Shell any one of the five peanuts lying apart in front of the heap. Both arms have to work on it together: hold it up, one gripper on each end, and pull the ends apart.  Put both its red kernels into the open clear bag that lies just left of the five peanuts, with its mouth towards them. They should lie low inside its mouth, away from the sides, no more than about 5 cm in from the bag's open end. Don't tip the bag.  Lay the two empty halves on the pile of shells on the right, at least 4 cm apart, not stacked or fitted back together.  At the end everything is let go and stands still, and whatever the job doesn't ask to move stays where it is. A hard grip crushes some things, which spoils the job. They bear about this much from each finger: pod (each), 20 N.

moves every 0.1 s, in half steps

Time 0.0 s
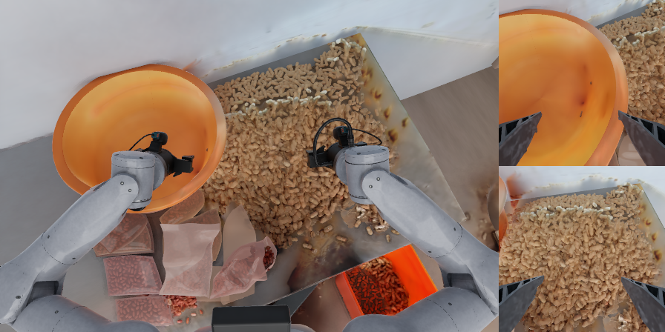C568 R552722351491581557599500515082e615697265 L455726349508583555599500485083e393696265

R499518488502492500460 L522508488502516502460
R499538476502482502460 L541516477506532503460
R502554464500480502470 L550522470506538503469
R506554464500482502489e530472437 L548524467505536505488e490490483
R504556462500482500500e527462441 L550522468505538505500e489484487
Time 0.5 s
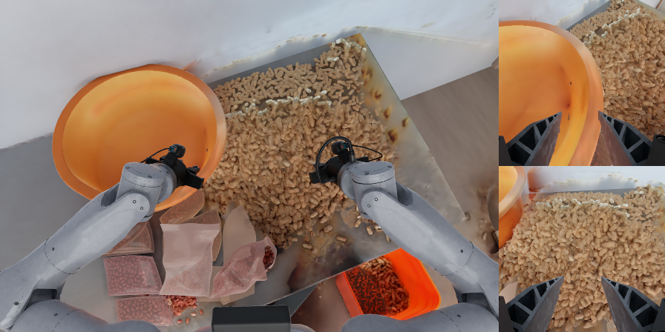C568 R550731345480579558595502531040e620695255 L466729343522580555590505457039e392697262

R512554465500482498500 L546520469505538507500
R508554465500480500500 L546524471505536505500
R506554464500482502500 L546526469505536505500
R506556462500482502500 L546530467504538504500
R506556462500482500500 L548530469504538504500
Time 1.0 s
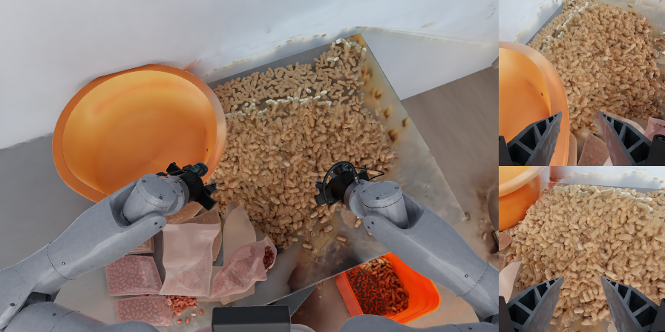C568 R550741339469576557589502546039e624687245 L478735337536578551573510432039e391694261

R506556462498482500500 L548532471505536505500
R502554462498480502500 L552534470505538505500e502484514
R504552464500482502500 L552536466504538504500e504480519
R506552466500482502500 L548532471505536505500
R506554464500482502500 L550534472505538505500
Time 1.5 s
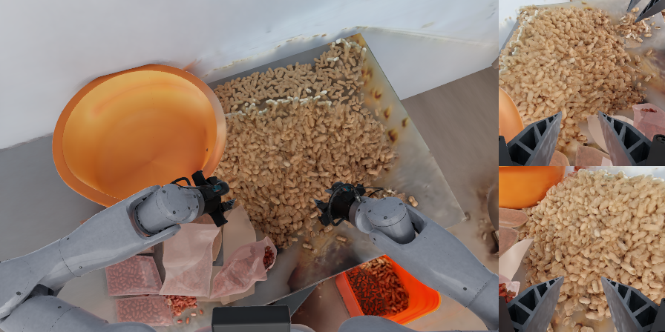C568 R550754330456574551577503563039e625682240 L492744329549577540542519411039e393692265

R506554466500482502500 L550538470505538505500
R504554464500482502500 L550536472505536505500
R504552466500482502500 L550538470505536505500e520492537
R504552466500480502500 L552536472506538503500e524490539
R504552466502480502500 L550538472505538505500
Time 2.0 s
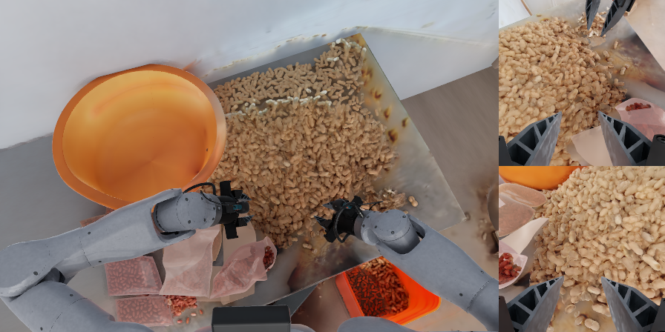C568 R550764323447572544566502575039e625681239 L504752322557577527513525404039e397691272

R502552466502482502500 L549538474505538505500
R500552466500482502500 L550538470505538505500
R500550466500480504500 L550536472505536505500
R500550468502480504500 L550536472505538505500
R500552468502482502500 L552538472505538505500
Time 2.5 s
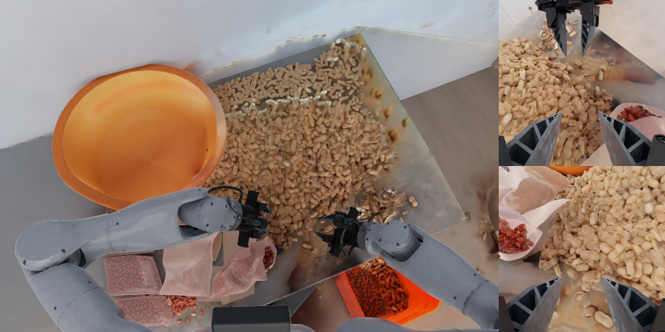C568 R550776316438570536551501586039e624685240 L516761315561578512479530407039e405693283

R498550466500482502500 L550538472505536505500
R498546468500482502500 L547534473505534505500
R499540474500486502500 L539528478505530505500
R499532478500488502500 L532524484504524504500
R500520486500494502500 L517514490502512502500
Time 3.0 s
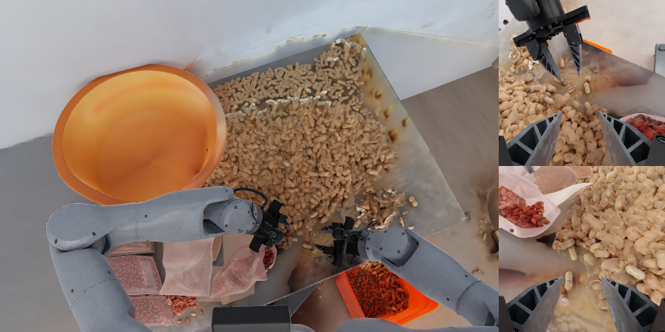C568 R550786309432568527537500593039e623691241 L528769309560580498452533419039e417694292

R499516490500496502500 L513510491502510500500
R499516488500494502500 L513512491502512502500
R499516488500494502500 L515512492502512502500
R499514490500494500500 L513510493502510500500
R499512490 L509508495500508502500
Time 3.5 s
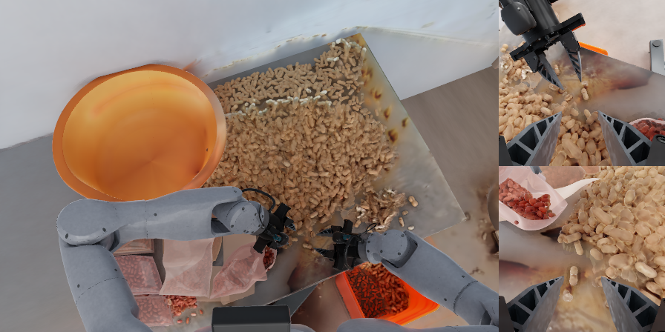C568 R549789307430567525533500594039e623693242 L531771307559581494445534424039e421695294

R499510492500496502500 L507508495500506502500
R501510492 L509506495502506500500
R501510492500498500500 L507506495502506500500
R499510492500496500500 L507506495500506502500
R499508494 L504506496
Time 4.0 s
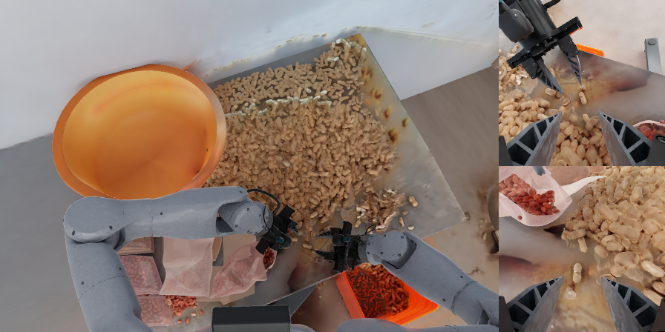C568 R549791306429567523530499595039e623695242 L533773306558581491441534427039e424695296

R500506496 L502504500
R500502496 L500502500
R500502496
R500502496
R498502496
hold
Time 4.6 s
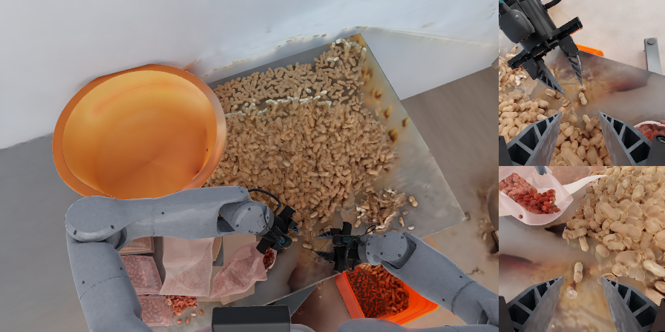C568 R549792305429567523530499595039e623695242 L533773306557581491441534427039e424695296

hold
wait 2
R498504498500500500488
R496506496500502500488
R495508495500502500493
R494506497
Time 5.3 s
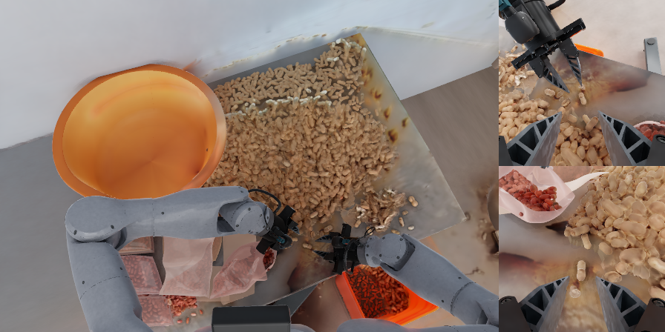C568 R549793304429567523531500595028e623695242 L533773306557581491441534427039e424695296

R494506499
R494508501
R496510502
R498510502
R498510502
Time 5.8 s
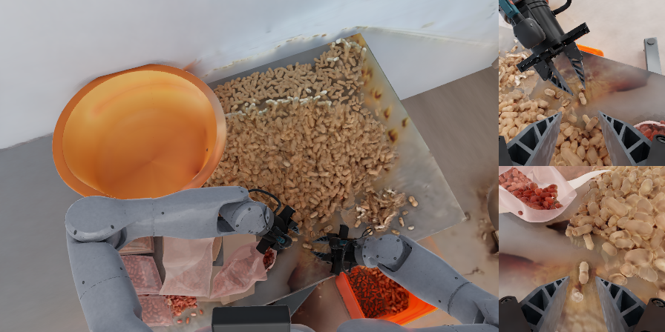C568 R547795304429567523530500595027e622697242 L533773306557581491441534427039e424695296

R496510504
R496510504
R498510504
R498510504
R498510504
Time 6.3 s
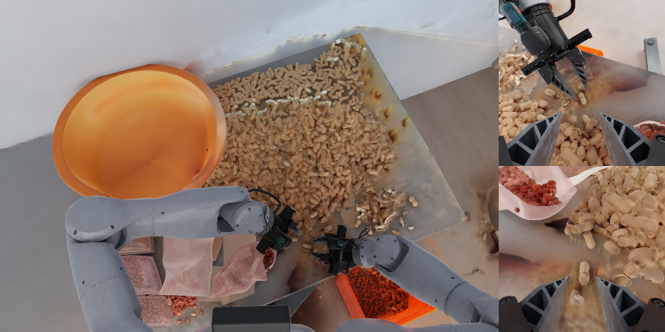C568 R546797304429567523530500595027e621699243 L533773306557581491441534427039e424695296

R498510504
R498510502
R498510502
R498510504
R498510504
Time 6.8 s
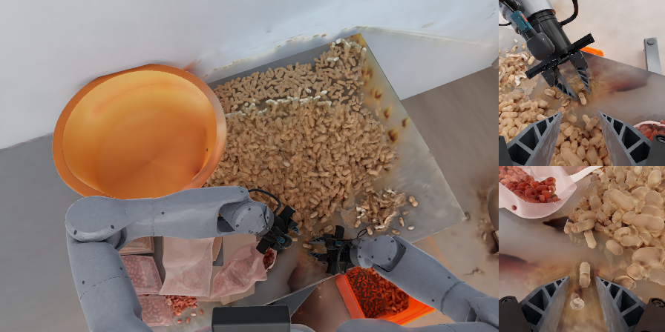C568 R545798305429566523530500595027e621701243 L533773306557581491441534427039e424695296

R500500500
R500500500500500500500
hold
hold
hold
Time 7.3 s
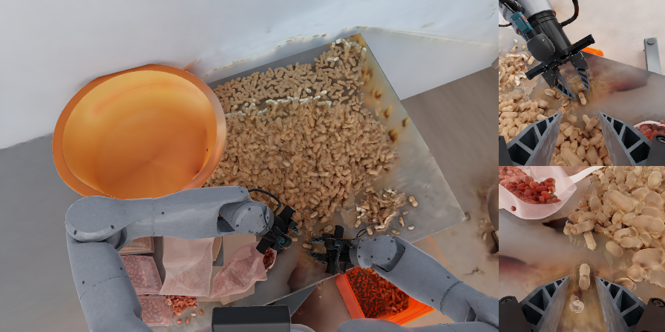C568 R545799305428566523530499595027e621701243 L533773306557581491441534427039e424695296

hold
R506502501500502498500
R510502503498504498500
R508502501498502498494
R506502501498500498494
R504502500500500498489
R504502500500500498489
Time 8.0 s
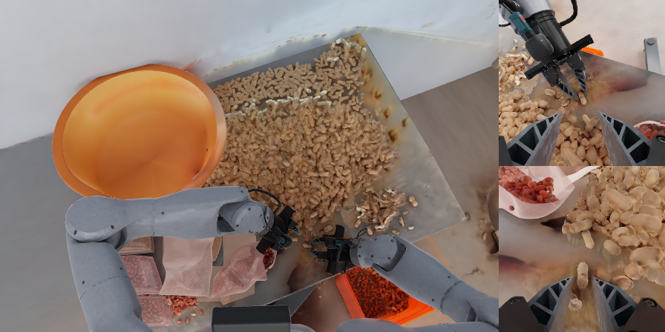C568 R545799305429566523531500595016e621701243 L533773306557581491441534427039e424695296

R504502500500500498491
R502500498
hold
hold
hold
R492472497487508507500
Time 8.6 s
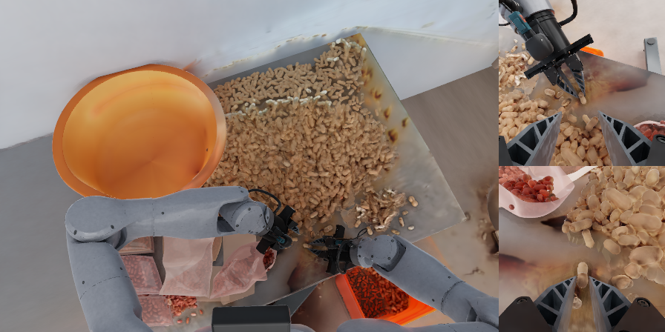C568 R546798304429567523532502595012e621701243 L533773306557581491441534427039e424695296

R482444496474514515500
R480440500472514519500
R485454504472514517500
R485464504472516517500
R483464504472516519500
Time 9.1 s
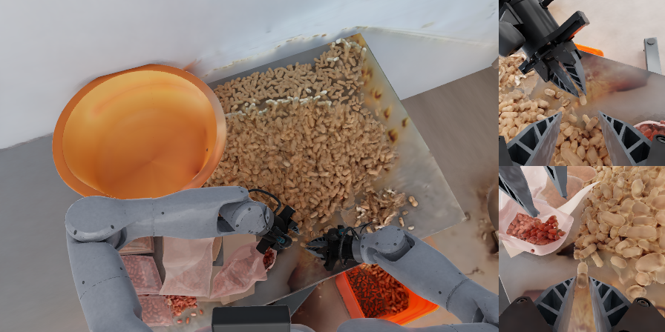C568 R542788303422561515543534584012e622697243 L533773306557581491441534427039e424695296

R486466502472514519500
R487468505472516517500
R487468507472516517500
R486468502472516519500
R487468505472516519500
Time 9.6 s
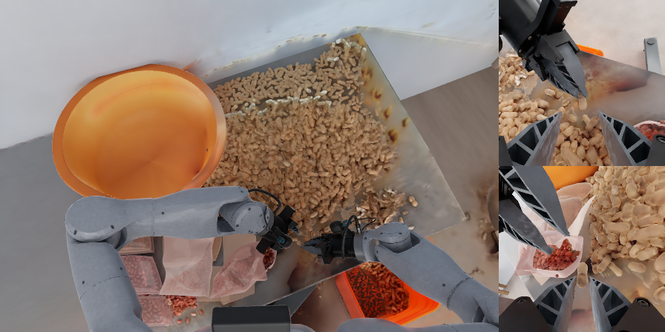C568 R538780302415552511546562563012e622697243 L533773306557581491441534427039e424695296

R488468503472516519500
R492480503485508510500
R498494502
R498496504
R499494506
R497494506
R497494506
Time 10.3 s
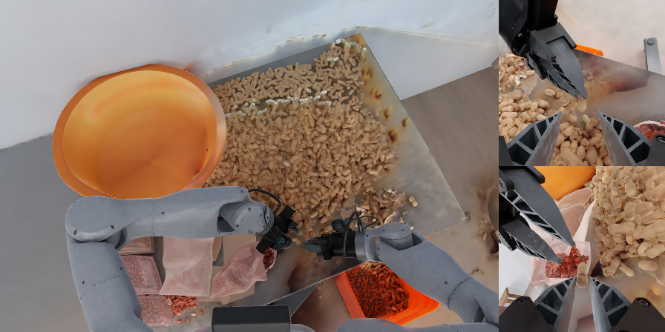C568 R537778302413548510545571554012e622697243 L533773306557581491441534427039e424695296

R498496504
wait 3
L504508498500500500494
L508516497500500500494
L513520493500500498490
L513520493500500498492
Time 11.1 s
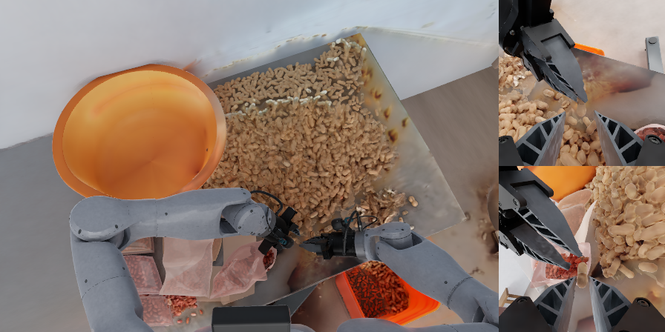C568 R537777303413548511545571555012e622697243 L535776305558581491441534427029e426696296

L513520493
L513520495
L509514495
L504506496
hold
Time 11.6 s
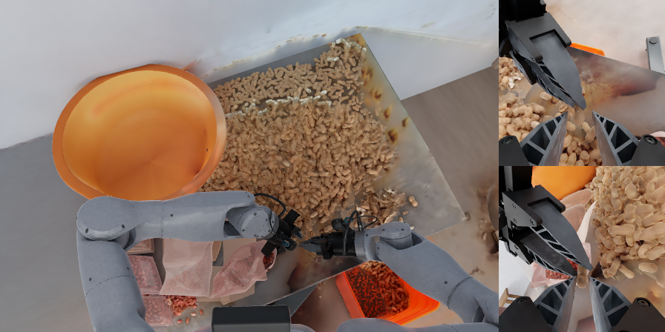C568 R537777303413548511545571555012e622697243 L537779305558581491440534427026e428698297

L502500500500500500494
L500500500500500500494
L500500500500500500489
L500500500500500500489
L500500500500500500491
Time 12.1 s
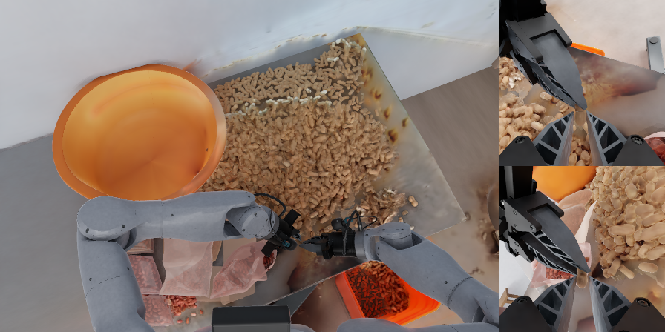C568 R537777303413547511545571555012e622697243 L537779305558581491441535427013e428698297

L500500500500500500495
hold
hold
L500500500500500500505
R504500496 L496500502
R509500493 L491500505
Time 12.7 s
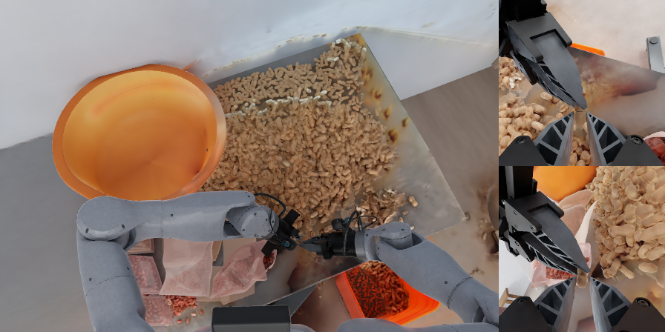C568 R537777302413547511545571555012e622697243 L537779305558581491441535427012e428698297

R511492491 L489492509
R513484489 L487484511
R509488491 L493486507
R507498495 L500492504
R502500496 L500496500
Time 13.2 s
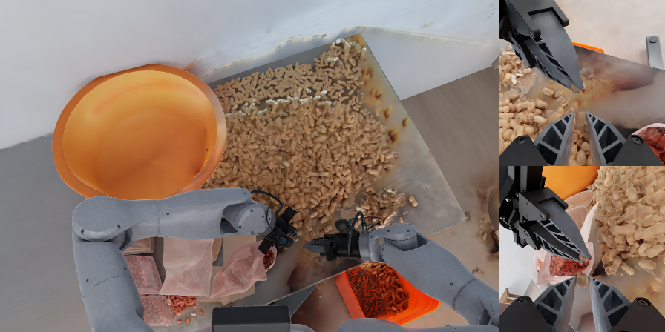C568 R539775301413547511545571555012e623694242 L534777306558581491441534427012e426697296

L500496500
L500496500
L502496500
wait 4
R482508498500496500500 L488478517498506500500
R464514496498492498500 L476456531498510502500
R452516496498490498500 L472446551500508502500
R452514496500488500500 L472446547500510500500
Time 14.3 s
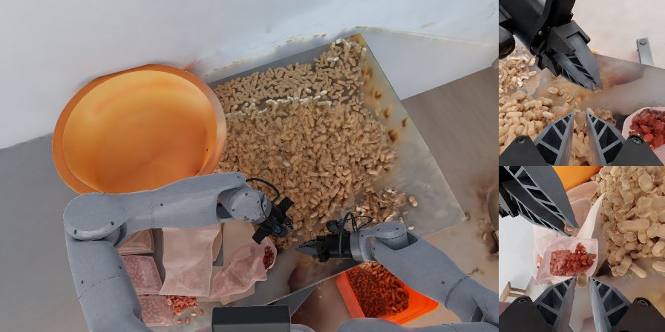C568 R534777300413549506543571556012e622698243 L531770310556581485435532431012e425692297

R450514496500488500500 L472448549500510500500
R452516496498490498500 L472448549500510500500
R454518497498490498500 L472446547500510500500
R454518497498490496500 L470446547498510502500
R458522497491492489500 L472446547498508502500
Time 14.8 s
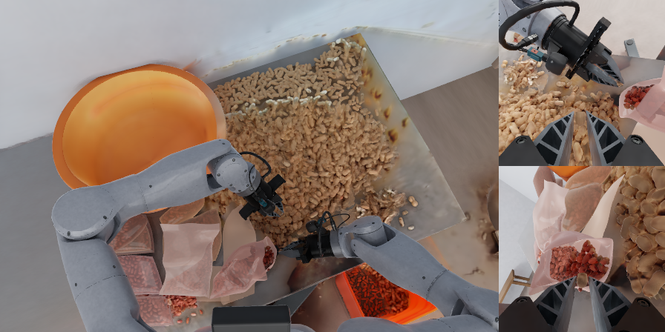C568 R522782298415552496540571558012e618707248 L523755321553581476427530438012e424684297

R460524495486494482500 L474448547500508500500
R466520496485496476500 L475448545500510500500
R474514495485498472500 L475448545500510500500
R484504498492498483500 L486468531
R488500501492498481500 L496488514
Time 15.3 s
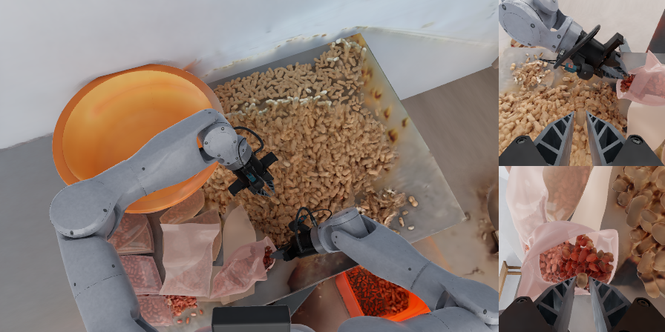C568 R517786296425565487551569551012e614712253 L518744330552581472423530444012e426680298

R494506501487498470500
R488498503488496468500e478506548
R489496505490496467500e479492562
R497496506490494465500 Le504490502
R497494510490492465500 Le504488502
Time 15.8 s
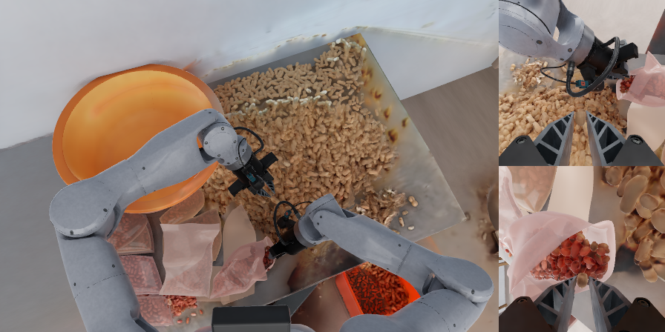C568 R516788295448582476570557542012e609713264 L518744329552581472423530444012e426679298

R497496510496494479500e479476558
R498496516505496495500
R509484513506500499500
R517472512508500499500
R518470514510500499500
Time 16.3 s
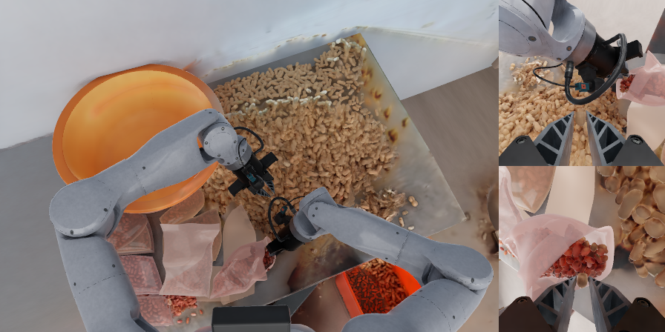C568 R517785297456586475574551544012e608708270 L518744329552581472423530444012e426678298

R513482512506500501500e511464507
R509486509504500500500e511462511
R515486512506500499500
R511484511506500499500
R509488505
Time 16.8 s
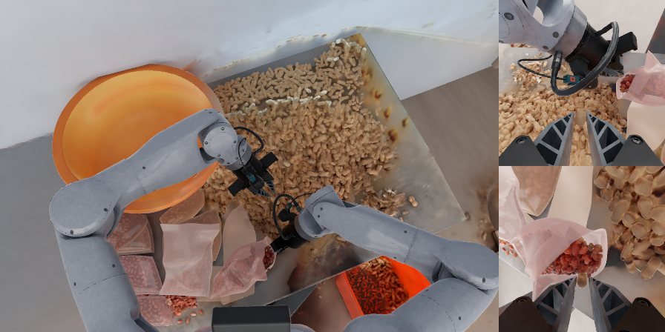C568 R519780299455587479574549547012e611701270 L518744329552581472423530444012e426678298

R507488505504500498500e505472507
R507490507e505468509
R507490509504498500500
R505490509
R506494503504500498500
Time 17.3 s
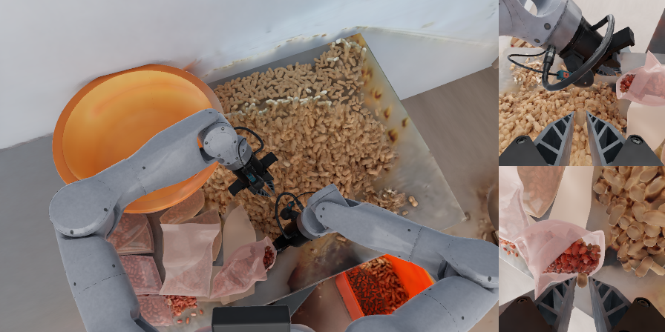C568 R521778300455587481573548548012e612697271 L518744329552581472423530444012e426678298

R504496502e502482504
R502498502e501484506
R504498504
hold
hold
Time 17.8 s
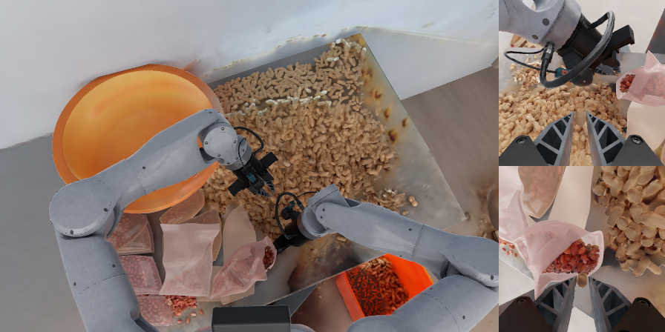C568 R521777300456588482574547549012e613695271 L518744329552581472423530444012e426678299

hold
R527504511506500501500 L500502500498502502500
R552506522514500502500 L500504498
R565508526516502502500 L501510494500502504500
R565506526516502502500 L501514490500504504500
R565506526516502502500e523472460 L504518486497506506500
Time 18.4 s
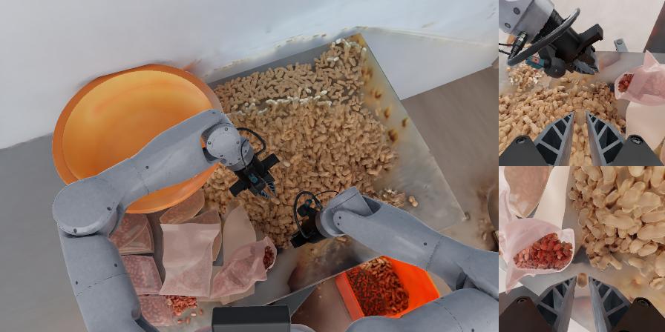C568 R533779305454588493572542555012e618692262 L518746328549582471421528445012e428678299

R567508528516502502500e520472464 L506522483497508508500
R571508531516502500500 L507528479495510509500
R569506530516504500500 L507530477495510509500
R567506528516504500500 L507536473495512511500
R569506528516502502500 L507540471494514513500
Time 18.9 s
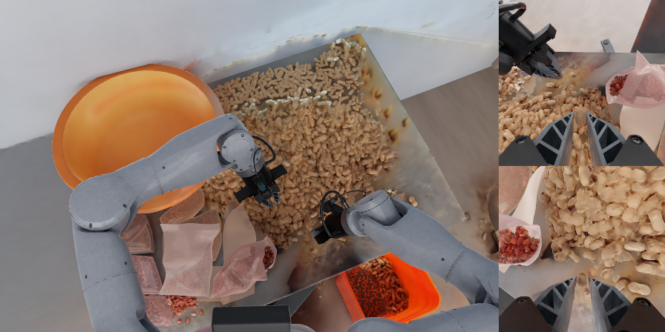C568 R549780312452588506571535561012e622687254 L520753323539585464414519452012e434680302

R569508528516502502500 L512546465494516515500e549498514
R569510528516502500500 L512548463494516517500e555496513
R567508526516502500500 L512548463496518518500
R568510524516502502500 L512548463494518517500
R570510524516502502500 L513554459494518517500
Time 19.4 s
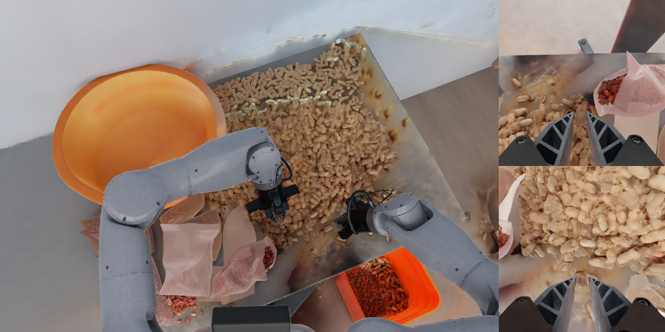C568 R564781320450584520570526566012e623685247 L523765314521587455407504465012e448681304

R570512524514502500500 L513554459494520517500
R570512524514502500500 L511554459494522519500e578510501
R568512524516502502500 L509556461494522519500e585508496
R568514524516502500500 L495554473500528518500
R570514522516500500500 L484554478502532516500
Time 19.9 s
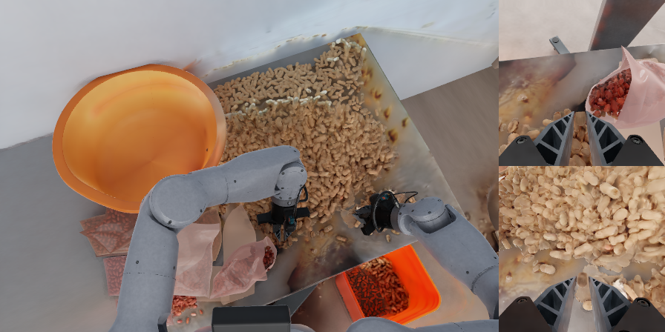C568 R580783327449579533570516569012e624685245 L524778305497587451402489486012e466685304

R568514522516500502500 L478550481508526519500
R568518522514502500500 L474546483514522522500e550494490
R564520524514500500500 L475534489521512525500e541476493
R562520523514500502500 L476522495527502525500
R562522523514500502500 L482512496529498524500
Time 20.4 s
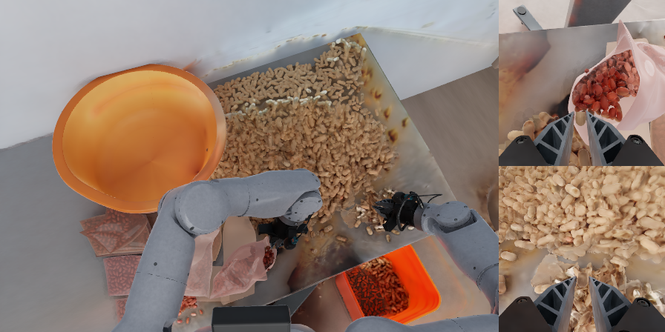C568 R597786334448572545570507571012e623688248 L518787303475591468405470492012e476684302

R562524521514500500500 L486508496530496522500
R562524521514500500500 L493506495530496520500
R562524521514500500500 L494504497530496518500
R537528512508500499500 L498500498533496514500
R510532501 L498498500535498512500
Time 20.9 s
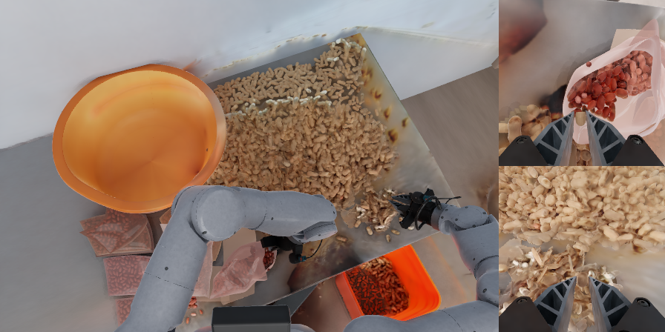C568 R609791339448567553571499571012e620694255 L517789303461592493411461476012e483679299

R496526496 L498498498535498510500
R498520496 L498498496535498510500e523500489
R498514498 L498498498519498506500e506510497
R498510498 L501500488
R500506498 L500500496
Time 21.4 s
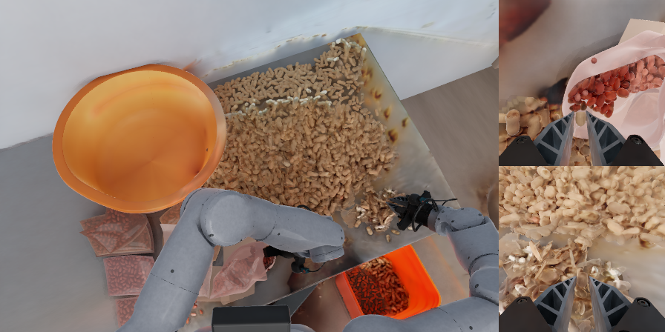C568 R609795339447567553570499571012e619696257 L516788303457590510414462467012e487678297

R500504498
R500502500498500500515 L511478495
R500502500498500500515 L521458492
R500502500500500500509 L529448497
L529446497
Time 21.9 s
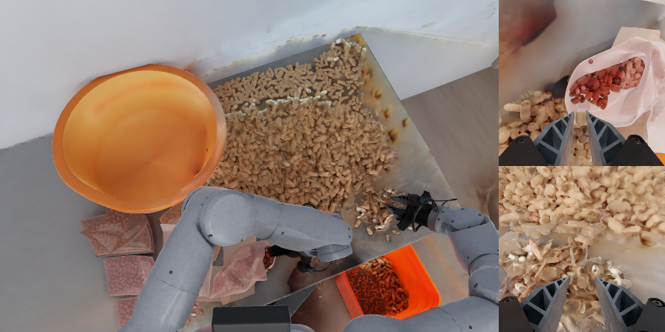C568 R609795339447567552570500571026e619696257 L520781302456590509414461467012e488675297

R504486496 L530448502
R509474491 L532448506
R529454493 L533450512
R546440499 L535450514
R554438504 L521470509
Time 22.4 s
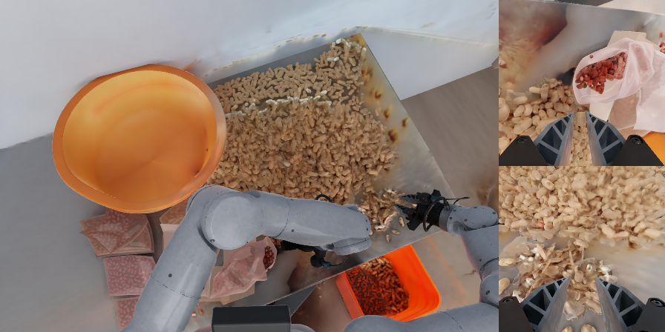C568 R614786337447567552570500572026e621692253 L527769304457590509414462467012e491669295

R548448506 L510490503
R538458504
R524474505
R520478502
R518478500
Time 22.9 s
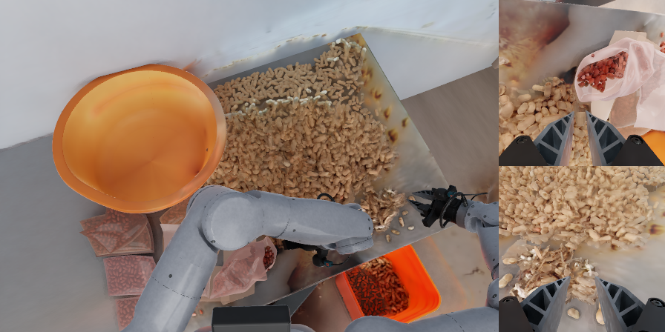C568 R621778337447567552570500571026e622690252 L528768304457590509414462467012e491669294

R520478502
R518482502
R514484502
R512488501 Le505490495
R510488501 Le505490495
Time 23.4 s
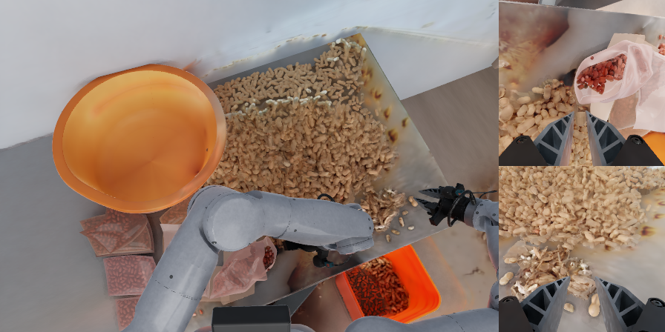C568 R624775337447567552570500571026e622689251 L528768303456590508414461467012e492669294

R510490501 L499498506
R510490503
R510490501
R506492503
R504494502
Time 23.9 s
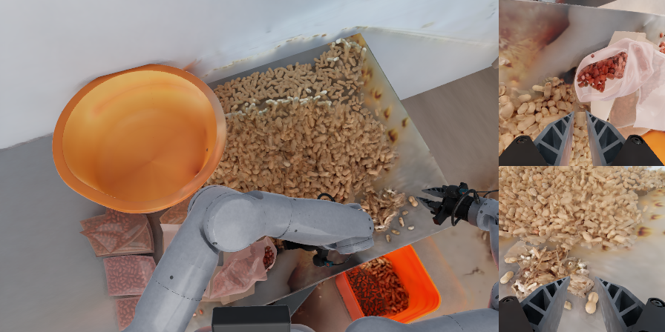C568 R626774337447567552570500571026e622688251 L528768304457590509414462467012e492668294

R502496500
hold
hold
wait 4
L511506495498500496500e500504500
L543518481492500483500e498516504
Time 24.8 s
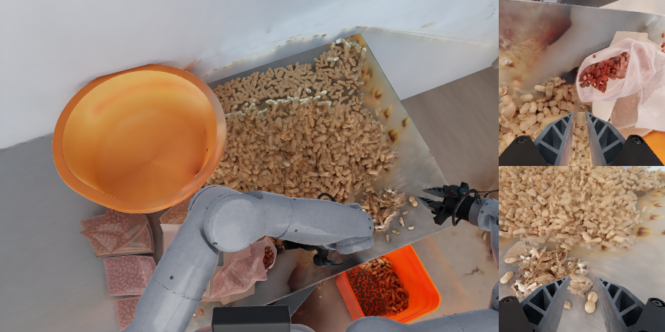C568 R626773337447567552570500571026e622688251 L528768304457590509413462467012e492668294

L587530462484496468500e495536507
L629536447476492451500e493554511
L662532439469486438500e491568511
L682516439464476431500e489582507
L693498452461464425500e488594501
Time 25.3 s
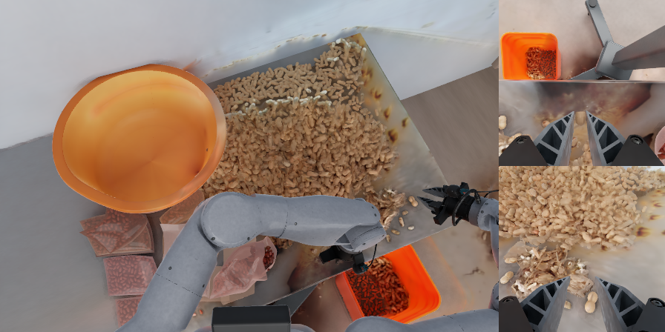C568 R626773337447567552570500571026e622688251 L569775291510598485409503460012e490684295

L690480476457454422500e485602494
L674472510456444426500e486606484
L643476549457434435500e487606474
L605492581456426443500e486604466
L562518604457420453500e485600460
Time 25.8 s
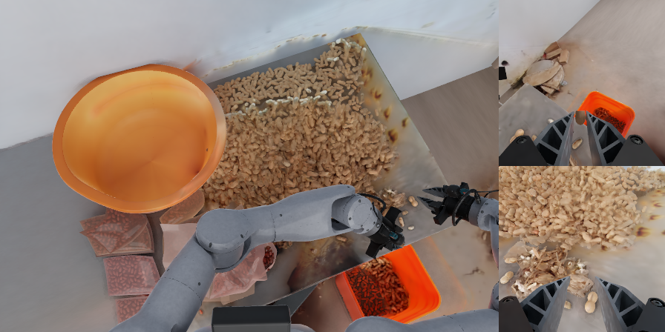C568 R626773337447567552570500571026e622688251 L607769302575564482457527414012e487709290

L519552611460422465500e485592454
L488578603463428475500e488580450
L463596588465434486500e490568450
L452598565470444495500e491554457
L453584541478458497500e492540467
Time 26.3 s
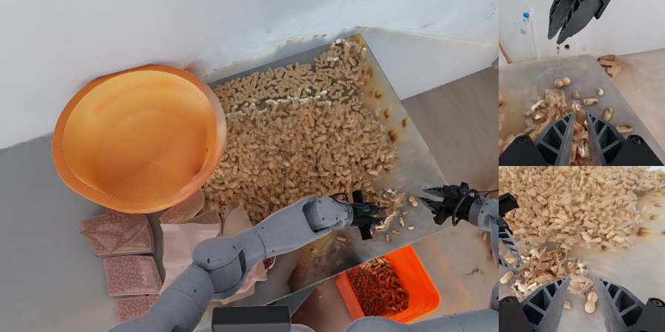C568 R626773337447567552570500571026e622688251 L602787326586549516516504401012e484725280

L468556518486476498500e494524479
L485526504494490499500e497510490
L496508500
hold
hold
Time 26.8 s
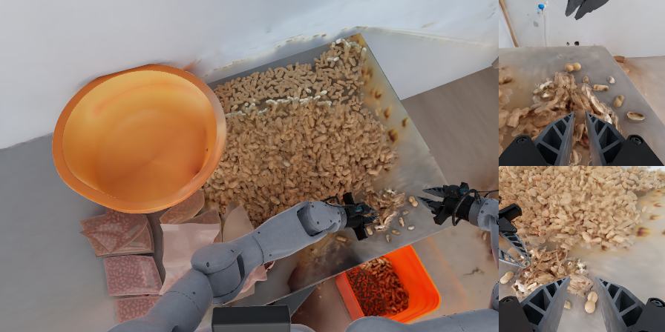C568 R626773337447567552570500571026e622688251 L599792327584550520523500403012e484728278

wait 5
L500504500
L500508500
L500508500
L500508498
L500510498
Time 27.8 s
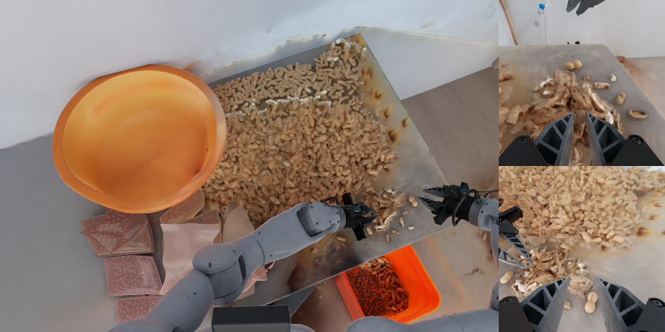C568 R626773337447567552570500571026e622688251 L599794328585549521524500403012e485728277

L500510498
L500510498
L500510498
L500510496
L500510496
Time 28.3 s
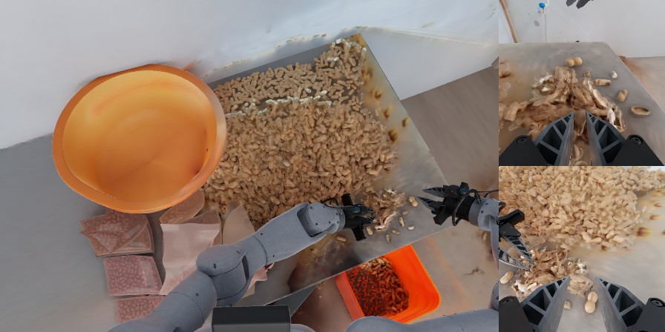C568 R626773337447567552570500571026e622688251 L599795328585549521524500403012e487727276

L500512496
L500500500
L500500500500500500500
hold
hold
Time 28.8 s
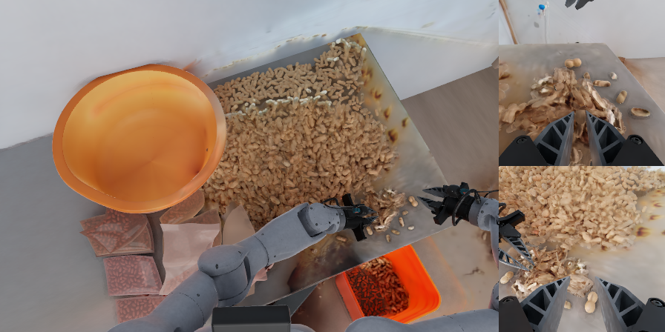C568 R626773337447567552570500571026e622688251 L600795328585548521523500403012e488727276

L500502500500500500514
L500502500500500500514
L498502500500500500510
L496502504
L495502505
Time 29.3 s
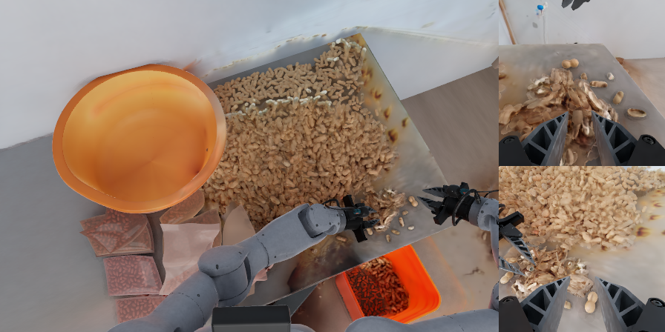C568 R626773337447567552570500571026e622688251 L600795327586548520523500403024e487727276

L497502506
L497502506
L486484502
L472466499
L455432493
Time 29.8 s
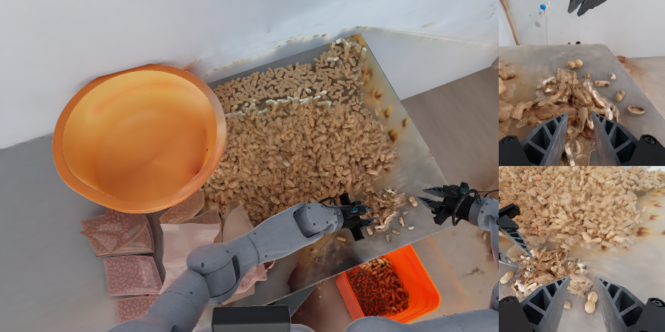C568 R626773337447567552570500571026e622688251 L597793328585549521524501403025e481730278

L442410483
L463436488
L489476495
L502496496
L503498494
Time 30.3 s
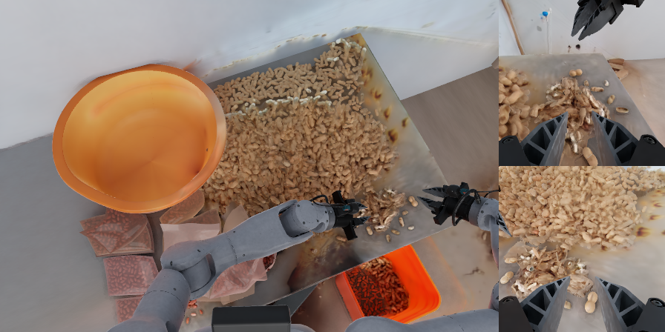C568 R626773337447567552570500571026e622688251 L590782326585548521524501403025e466733280

L502498496
hold
hold
hold
hold
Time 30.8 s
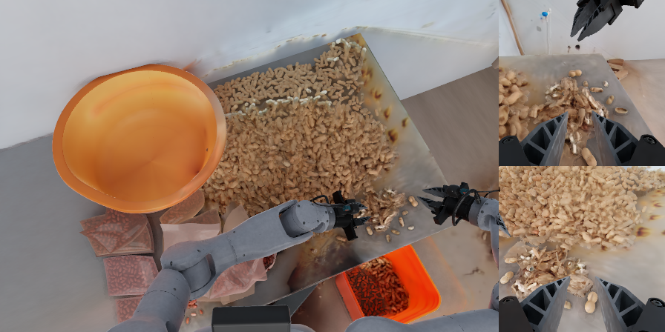C568 R626773337447567552570500571026e622688251 L590782326585548521524500403025e466733280

hold
hold
hold
hold
hold
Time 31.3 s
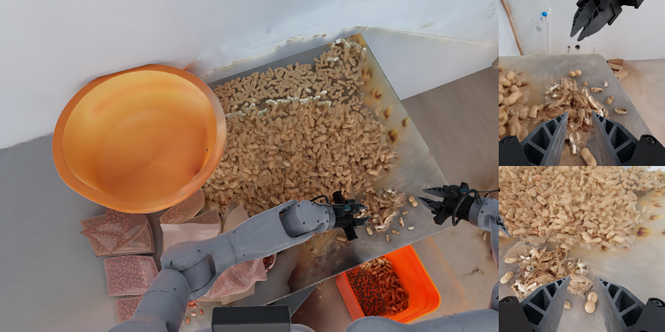C568 R626773337447567552570500571026e622688251 L590782326585548521524500403025e466733280

hold
hold
hold
hold
hold
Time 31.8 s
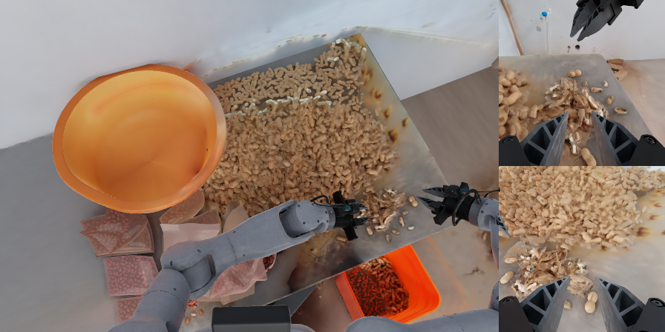C568 R626773337447567552570500571026e622688251 L590782326585548521523500403025e466733280

done
